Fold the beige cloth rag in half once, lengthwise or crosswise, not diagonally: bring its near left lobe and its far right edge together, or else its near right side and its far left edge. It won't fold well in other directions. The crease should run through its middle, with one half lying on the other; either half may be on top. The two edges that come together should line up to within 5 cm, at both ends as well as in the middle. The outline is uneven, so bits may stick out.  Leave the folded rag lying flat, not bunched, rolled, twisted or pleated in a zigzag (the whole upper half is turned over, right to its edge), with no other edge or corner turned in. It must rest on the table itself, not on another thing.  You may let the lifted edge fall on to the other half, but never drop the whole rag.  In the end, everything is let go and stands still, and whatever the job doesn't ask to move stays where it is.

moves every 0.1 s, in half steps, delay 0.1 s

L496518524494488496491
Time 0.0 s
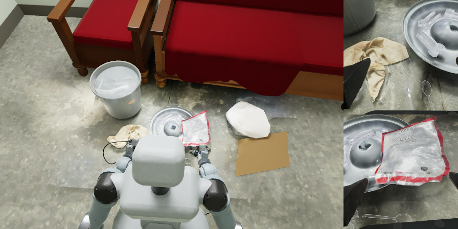C559 R552850396492561579599500510102e580791249 L449847403516558580598500480101e410794257

L493536547490474495491
L499526540494480494494
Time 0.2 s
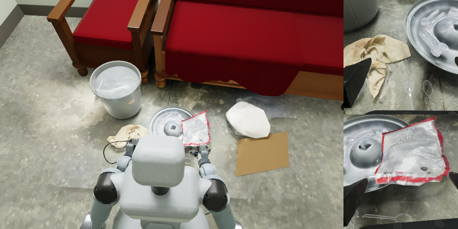C559 R552850396492561579599500510102e580791249 L447850406512560579599498487097e414796259

L501530540492482495490e514526553
L490542551488474495492e517530571
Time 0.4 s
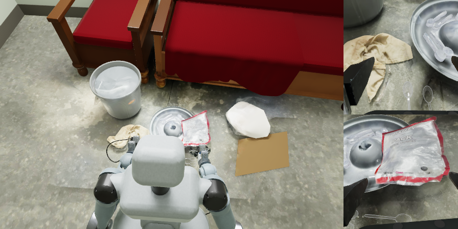C559 R552850396492561579599500510102e580791249 L447853410507562578600496494092e419800264

L499528542492484499494
L501530540492482497490
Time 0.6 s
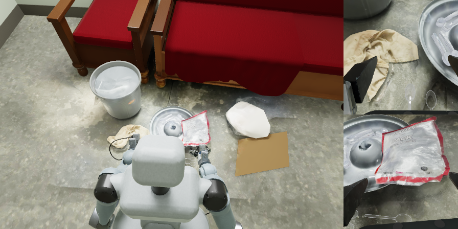C559 R552850396492561579599500510102e580791249 L446856415502565576600494503086e421803270

L493540549488474495491e541526567
L499528540492480495493e510516559
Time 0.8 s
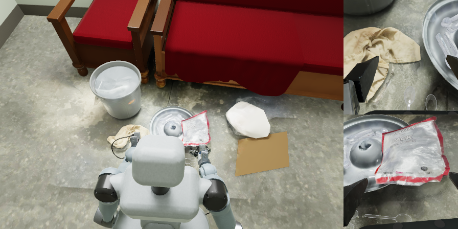C559 R552850396492561579599500510102e580791249 L446860418497567574599493511081e424805275

L495526542494482496490
L493540549490476495491
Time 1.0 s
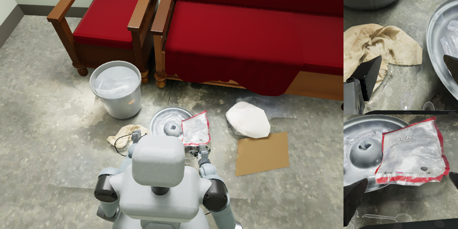C559 R552850396492561579599500510102e580791249 L445863422493570572598492518076e427807281

L497530540492482495494
L493530543492480495490e511506569
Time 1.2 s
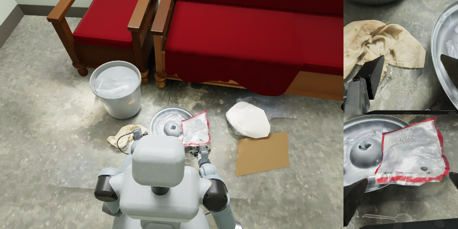C559 R552850396492561579599500510102e580791249 L445866427489572569596490526070e432808287

L485540549488472495491e512504587
L495526542492482499494
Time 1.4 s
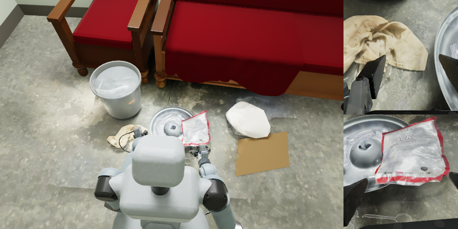C559 R552850396492561579599500510102e580791249 L444870430485575565593489534064e434809293

L501528542492482497490
L495542546488474495491e524492586
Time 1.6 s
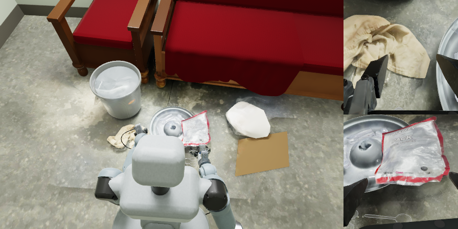C559 R552850396492561579599500510102e580791249 L443872435481577561591490541060e436809301

L497528540492480495493e501490574
L491524539492484499490
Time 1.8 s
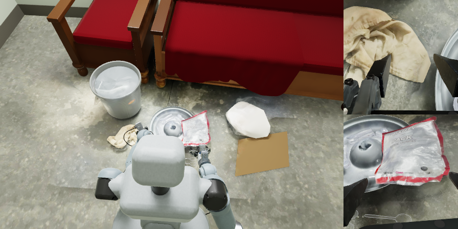C559 R552850396492561579599500510102e580791249 L444876439478580556586489549053e439808308

L491532537490482497491
L497530542492480495494e510480578
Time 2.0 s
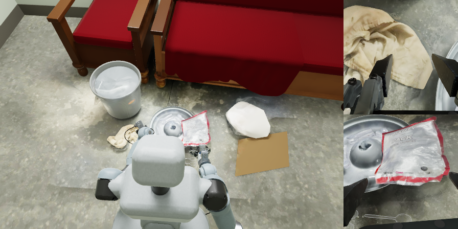C559 R552850396492561579599500510102e580791249 L443879442475581553583490554048e439807315

L494518525496488498500e484484551
L489514519496492502491
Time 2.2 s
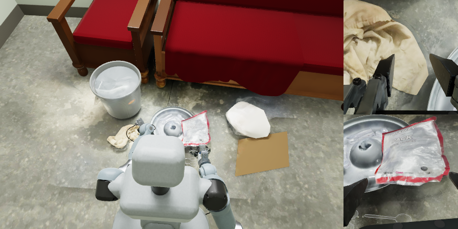C559 R552850396492561579599500510102e580791249 L443881446474583549579489560044e440805322

L493516517494492500491
L499514520494490498494
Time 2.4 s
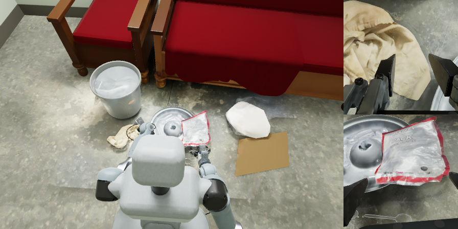C559 R552850396492561579599500510102e580791249 L442883447472584547578491562040e440804325

L497512516496490498500e483482541
L499512512498492498500e473482538
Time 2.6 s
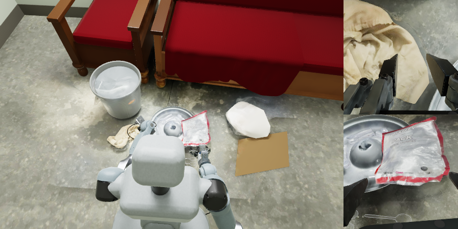C559 R552850396492561579599500510102e580791249 L442884449472585545575491565036e441802329

L489506515498496502500
L495508512496496500500
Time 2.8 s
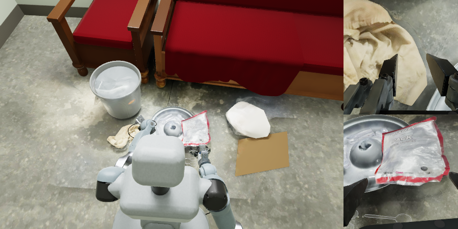C559 R552850396492561579599500510102e580791249 L442886450471585543574491567036e438801333

L497508512496494498500
L501506510e488486527
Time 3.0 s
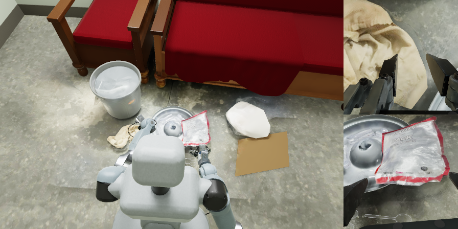C559 R552850396492561579599500510102e580791249 L441886452470586542573492568036e438799336

L500502506e483490517
L490498503
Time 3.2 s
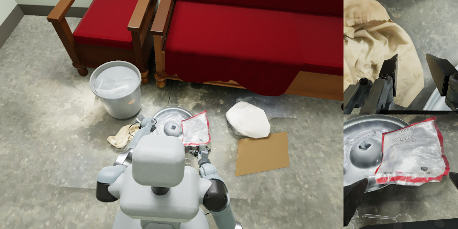C559 R552850396492561579599500510102e580791249 L442887452471587541571491569036e438798338

hold
hold
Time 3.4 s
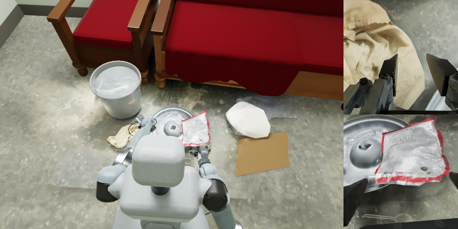C559 R552850396492561579599500510102e580791249 L442887453471586541572492569036e437798338

hold
hold
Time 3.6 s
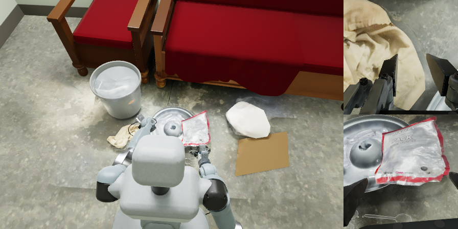C559 R552850396492561579599500510102e580791249 L441887453471586541572492569036e437798338

L505524510
L509544517
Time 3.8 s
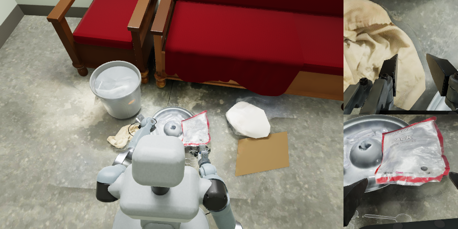C559 R552850396492561579599500510102e580791249 L441888453471586541572492569036e438798339

L513544513
L509536509
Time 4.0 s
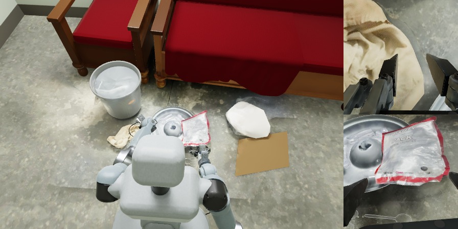C559 R552850396492561579599500510102e580791249 L442892455471586541572491569036e440796342

L505532510e506478532
L507528508e504480530
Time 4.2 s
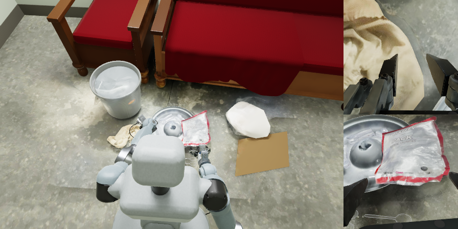C559 R552850396492561579599500510102e580791249 L443896455471587541571491570036e441794345

L498520506
L500516504
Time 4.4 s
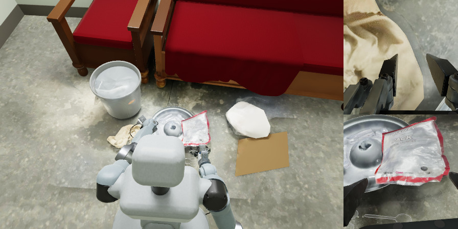C559 R552850396492561579599500510102e580791249 L443898456471586541571492569036e442792348

L506512504
L504510504
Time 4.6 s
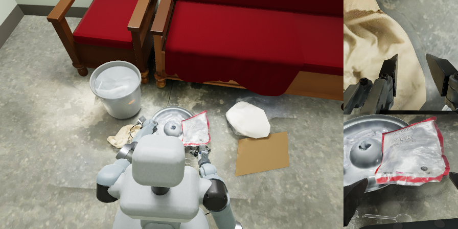C559 R552850396492561579599500510102e580791249 L443900456470587540572492569036e443791349

L504512504
L504512502
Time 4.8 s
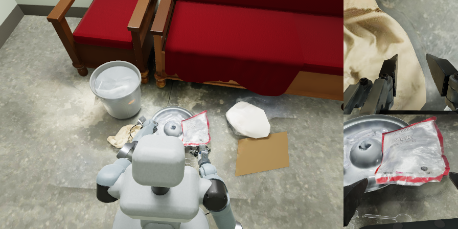C559 R552850396492561579599500510102e580791249 L443901456471587541572492569036e444790350

L504508502
L502506502e499492510
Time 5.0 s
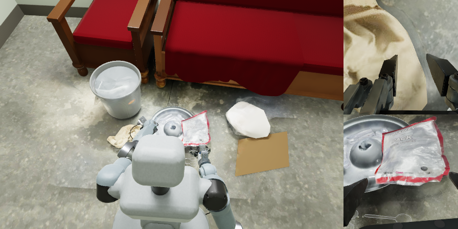C559 R552850396492561579599500510102e580791249 L443902456470587540571492569036e445789351

L504504502502502500464e494494506
L496500504502504502463
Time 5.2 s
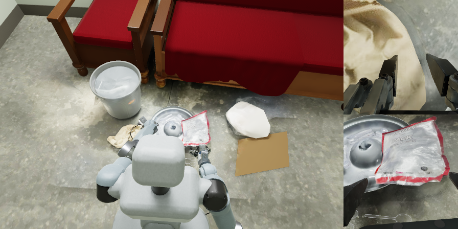C559 R552850396492561579599500510102e580791249 L444903456471587540571491570031e445788352

L496498502500502502475
L502498502500500500489
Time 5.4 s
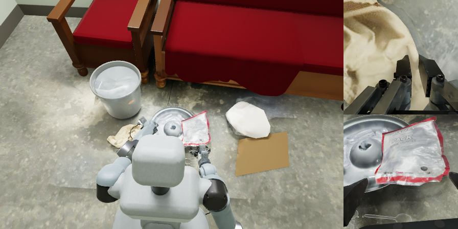C559 R552850396492561579599500510102e580791249 L443903456471586541572492569011e445788352

L502498502500500500489
L504500502500500500489
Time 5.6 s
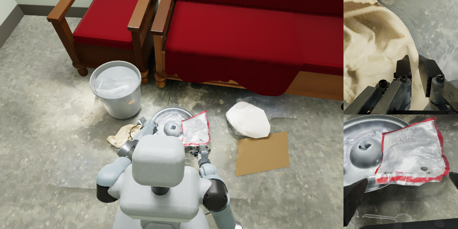C559 R552850396492561579599500510102e580791249 L443903456471586541572492569011e445788352

L504500502
L504498502
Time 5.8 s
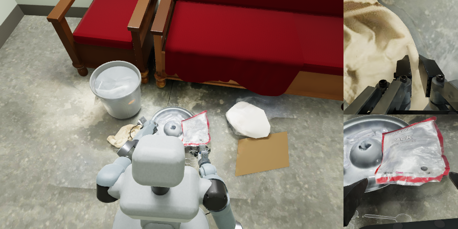C559 R552850396492561579599500510102e580791249 L443903456470586541572492569011e445788353

hold
hold
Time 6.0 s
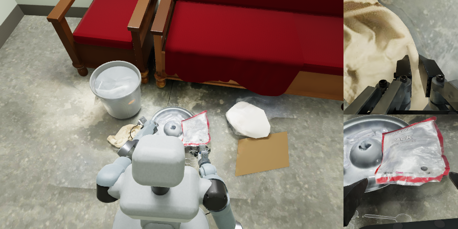C559 R552850396492561579599500510102e580791249 L444903457471586541572492569011e445788353

L496502498
L496502498
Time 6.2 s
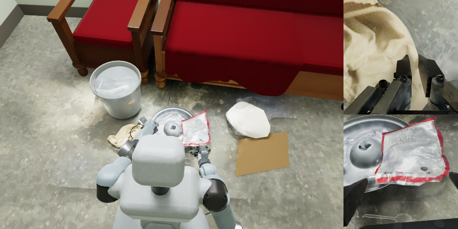C559 R552850396492561579599500510102e580791249 L444903457471586541572492569011e445788353

hold
hold
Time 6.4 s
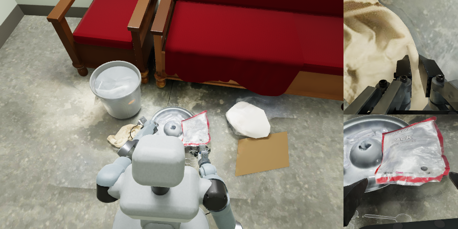C559 R552850396492561579599500510102e580791249 L444903457471586541572492569011e445788353

hold
L496482500511500489490
L494464498523498478490
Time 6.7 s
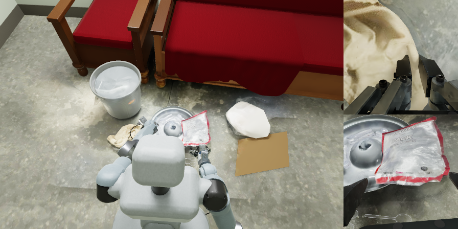C559 R552850396492561579599500510102e580791249 L444902457472586542572490569011e443789351

L487456493526496474490
L500450494528496472490
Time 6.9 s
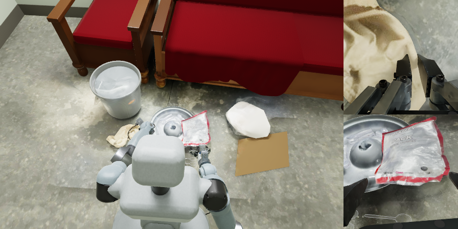C559 R552850396492561579599500510102e580791249 L441899456477584549570479569011e434795342

L500446498528498472490
L489450493526498474490e429516427
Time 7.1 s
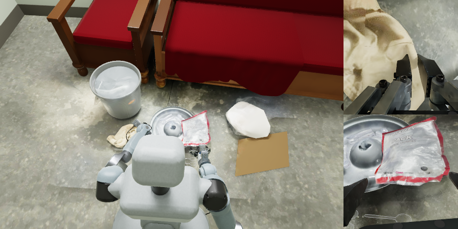C559 R552850396492561579599500510102e580791249 L442894456485581556566466567011e426799334

L483450491528496474490e435510430
L483450489528496476490
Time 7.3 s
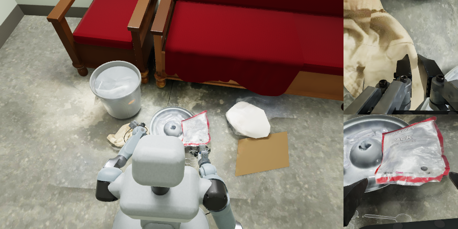C559 R552850396492561579599500510102e580791249 L440889456492576564561453564011e420800326

L485452485526494476490
L479448485526492476490
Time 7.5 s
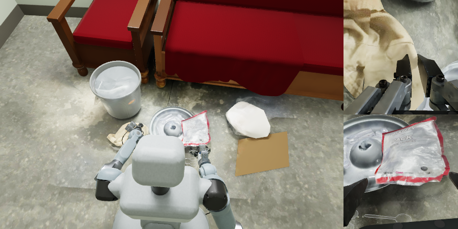C559 R552850396492561579599500510102e580791249 L439885454498570571556442559011e415801319

L475448484528492476490
L471452480528492476490
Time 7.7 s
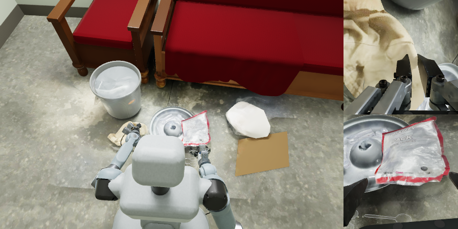C559 R552850396492561579599500510102e580791249 L437879453502563578548431554011e412802312

L468460476527490478490
L466464476527490478490
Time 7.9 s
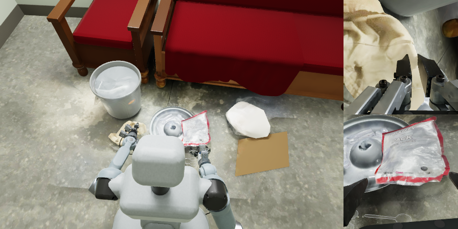C559 R552850396492561579599500510102e580791249 L435875452504554584540422548011e410803306

L468468472527492478490
L466474468528492478490
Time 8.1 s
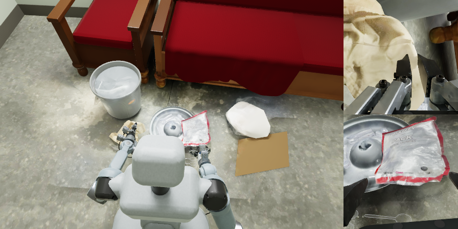C559 R552850396492561579599500510102e580791249 L432871450506545589532415541011e409803300

L465478462529492480490
L465486454527492480490
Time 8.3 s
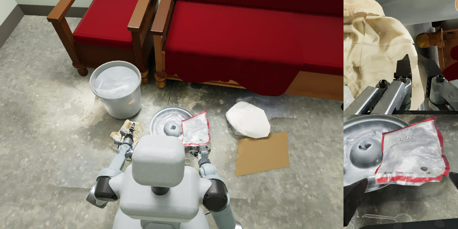C559 R552850396492561579599500510102e580791249 L429867447507534594524408531011e410803295

L462494451525494480490
L458502449523496480490
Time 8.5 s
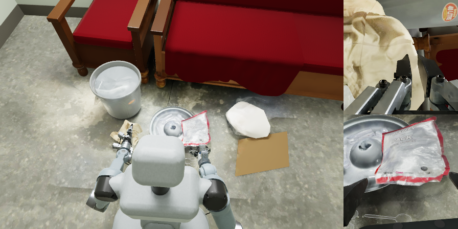C559 R552850396492561579599500510102e580791249 L426864443507524597517404522011e411803291

L456508443519498485490
L458510445515498489490
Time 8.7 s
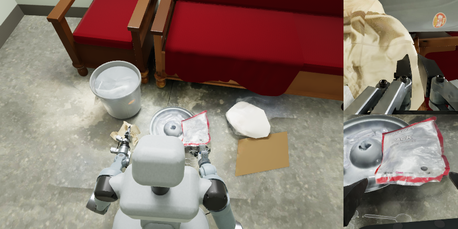C559 R552850396492561579599500510102e580791249 L423864438508514599510401514011e411803288

L467510456509498491490
L473506466508498493490
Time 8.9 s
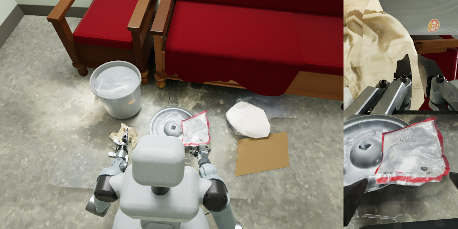C559 R552850396492561579599500510102e580791249 L419864433508509599506401509011e411803285

L480502471508500495490
L482504475506500496490
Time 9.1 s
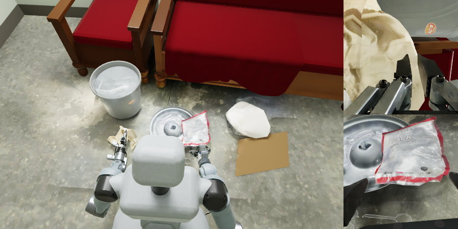C559 R552850396492561579599500510102e580791249 L417864430508506600504400506011e411803284

L482504479
L485502483504498498490
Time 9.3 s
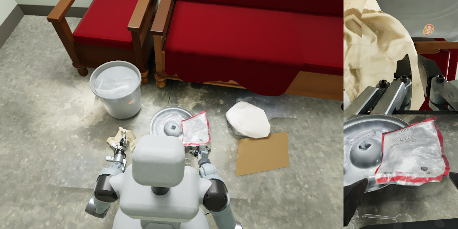C559 R552850396492561579599500510102e580791249 L416865427508504600503400504011e411803284

L487500485
L489502487502500498490
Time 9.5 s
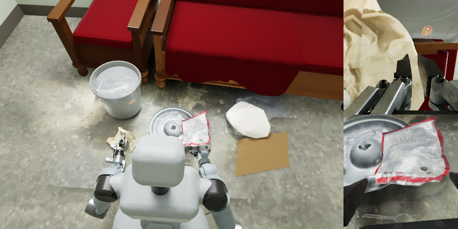C559 R552850396492561579599500510102e580791249 L414865426507503600503400503011e411803283

L489500487504500496490
L487500487
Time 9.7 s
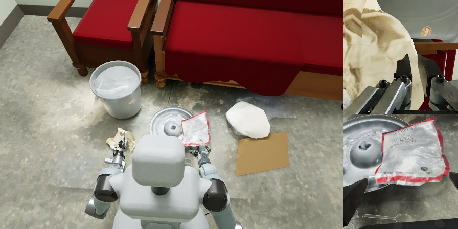C559 R552850396492561579599500510102e580791249 L414865425508502600501400502011e411803283

L489500491
L496498496
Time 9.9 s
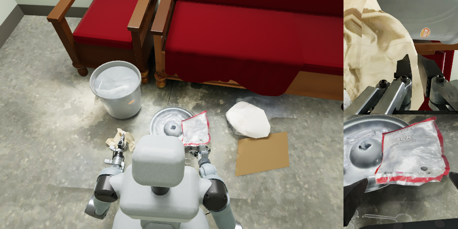C559 R552850396492561579599500510102e580791249 L413865423507501600501400501011e411802282

L496496500
L496496502
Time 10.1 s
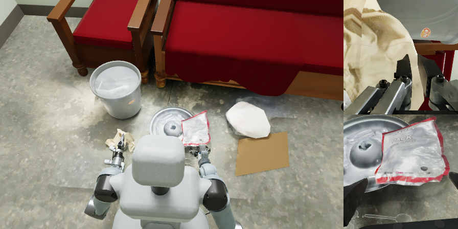C559 R552850396492561579599500510102e580791249 L413866423507501600501400501011e411802282

L496496500
L496496500
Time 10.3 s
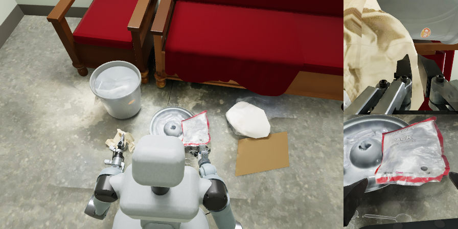C559 R552850396492561579599500510102e580791249 L413865423507501600501400501011e411802282

L498496502
hold
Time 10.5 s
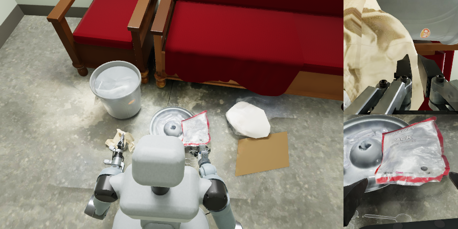C559 R552850396492561579599500510102e580791249 L412865423507501600501400501011e411802282

hold
hold
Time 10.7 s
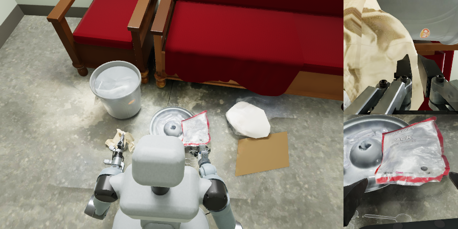C559 R552850396492561579599500510102e580791249 L412865423507501600501400501011e411802282

hold
L484514477504500498490
L469528456506500496490
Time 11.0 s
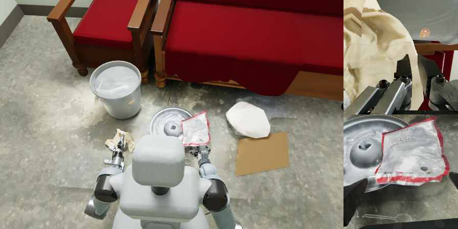C559 R552850396492561579599500510102e580791249 L412865423507500600500400500011e411802282

L458546443502500498490
L473530464
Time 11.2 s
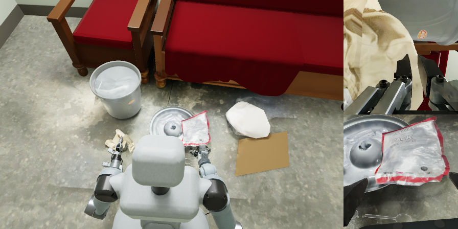C559 R552850396492561579599500510102e580791249 L409867418508497600498400497011e410802282

L473530466502500498490
L473530454506500496490
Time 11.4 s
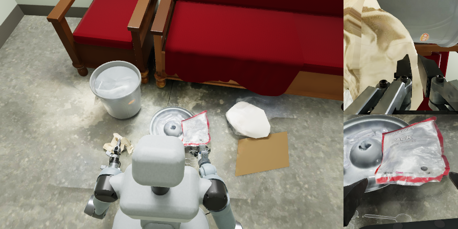C559 R552850396492561579599500510102e580791249 L406869414508496600498400496011e410802283

L464548442504498496490
L479538459
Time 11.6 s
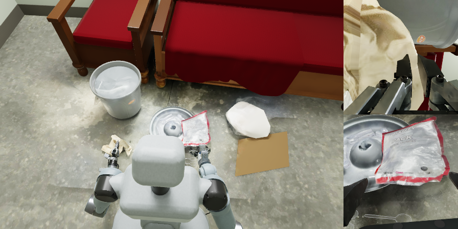C559 R552850396492561579599500510102e580791249 L402872409507493599496400493011e410803285

L477528460
L470516448
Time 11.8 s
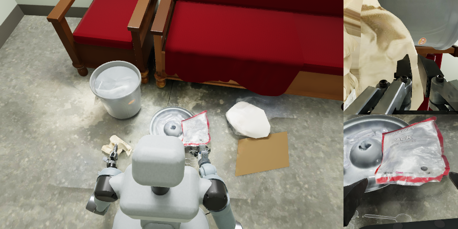C559 R552850396492561579599500510102e580791249 L400875406507492599495400492011e411803287

L461518435
L472518450
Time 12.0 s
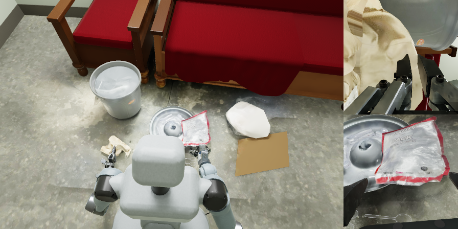C559 R552850396492561579599500510102e580791249 L396875401507492599495400492011e410803286

L472508452496502502514
L468498446494502502507
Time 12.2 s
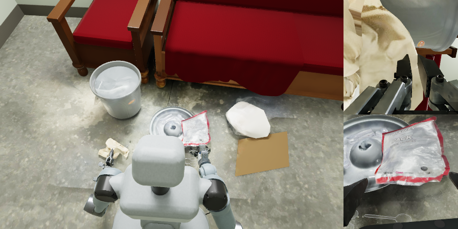C559 R552850396492561579599500510102e580791249 L393876396507492599495400493011e408802285

L459494435492500505500
L475496454
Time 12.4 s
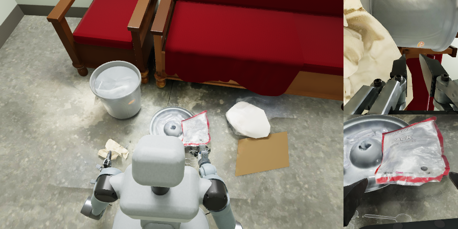C559 R552850396492561579599500510102e580791249 L389876390507495600497400495018e406800280

L477488458490500507510e485474437
L470476452485500511510
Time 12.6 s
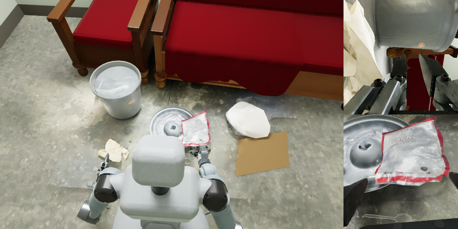C559 R552850396492561579599500510102e580791249 L387875386507497600498400497019e404797274

L458464439485500513507
L477472462490502507500
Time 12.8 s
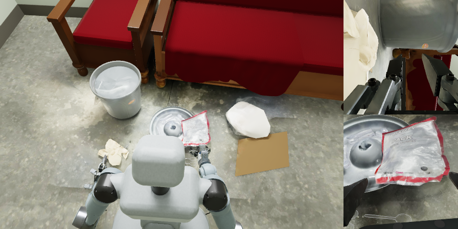C559 R552850396492561579599500510102e580791249 L383873381507503600502400503026e401793266

L483450465483502511519
L477420460473500518519
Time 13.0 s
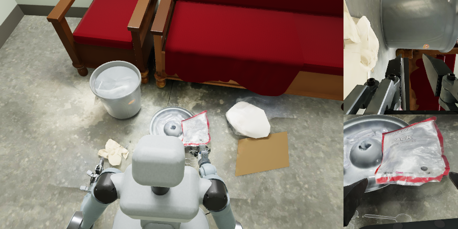C559 R552850396492561579599500510102e580791249 L380870377507509599505400508029e397787258

L484410467473502522528
L503428486475504520518e473404428
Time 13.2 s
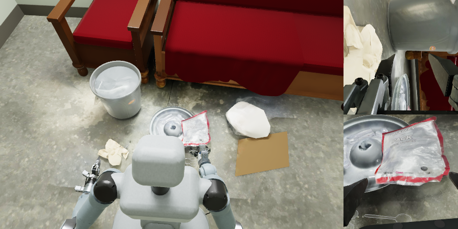C559 R552850396492561579599500510102e580791249 L376863373505520598513403519045e392776249

L510460495487502509511e491450463
L504478500
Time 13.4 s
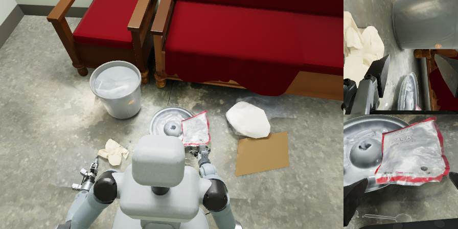C559 R552850396492561579599500510102e580791249 L377857372505528596518405526058e390768243

hold
L500504496
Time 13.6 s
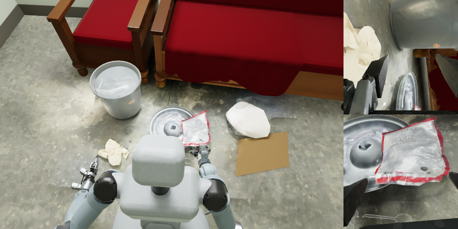C559 R552850396492561579599500510102e580791249 L377856372505528596518405526059e390767242

L498504496
L498504496
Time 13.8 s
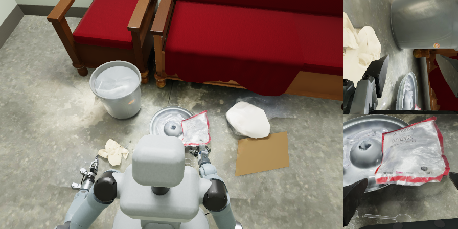C559 R552850396492561579599500510102e580791249 L377856372505528596518405526059e390767242

L500504498
hold
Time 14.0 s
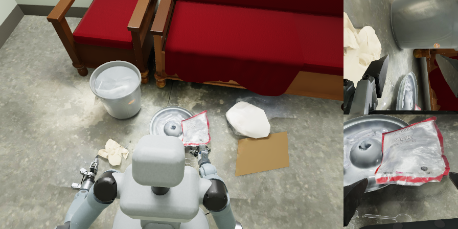C559 R552850396492561579599500510102e580791249 L377856372505528596519405527059e390767242

hold
hold
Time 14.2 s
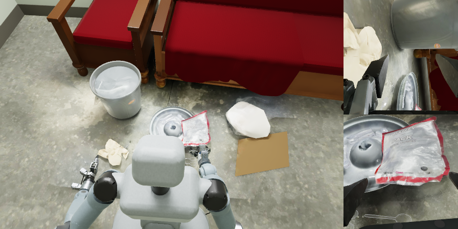C559 R552850396492561579599500510102e580791249 L377856372505528596519405527059e390767242

hold
hold
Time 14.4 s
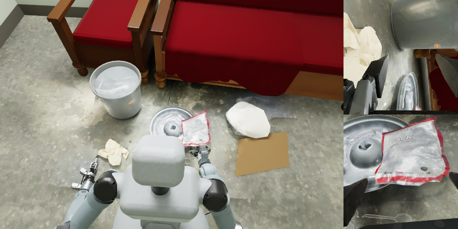C559 R552850396492561579599500510102e580791249 L377856372505528596519405527059e390767242

hold
hold
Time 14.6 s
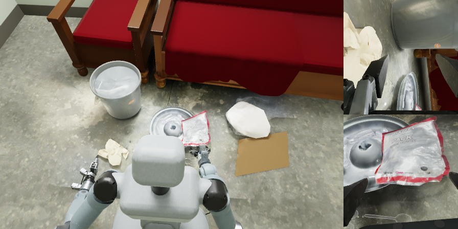C559 R552850396492561579599500510102e580791249 L377856371505528596519406527059e390767242

hold
hold
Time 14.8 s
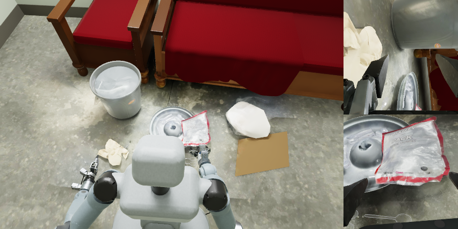C559 R552850396492561579599500510102e580791249 L377856371505528596519406527059e390767242

done
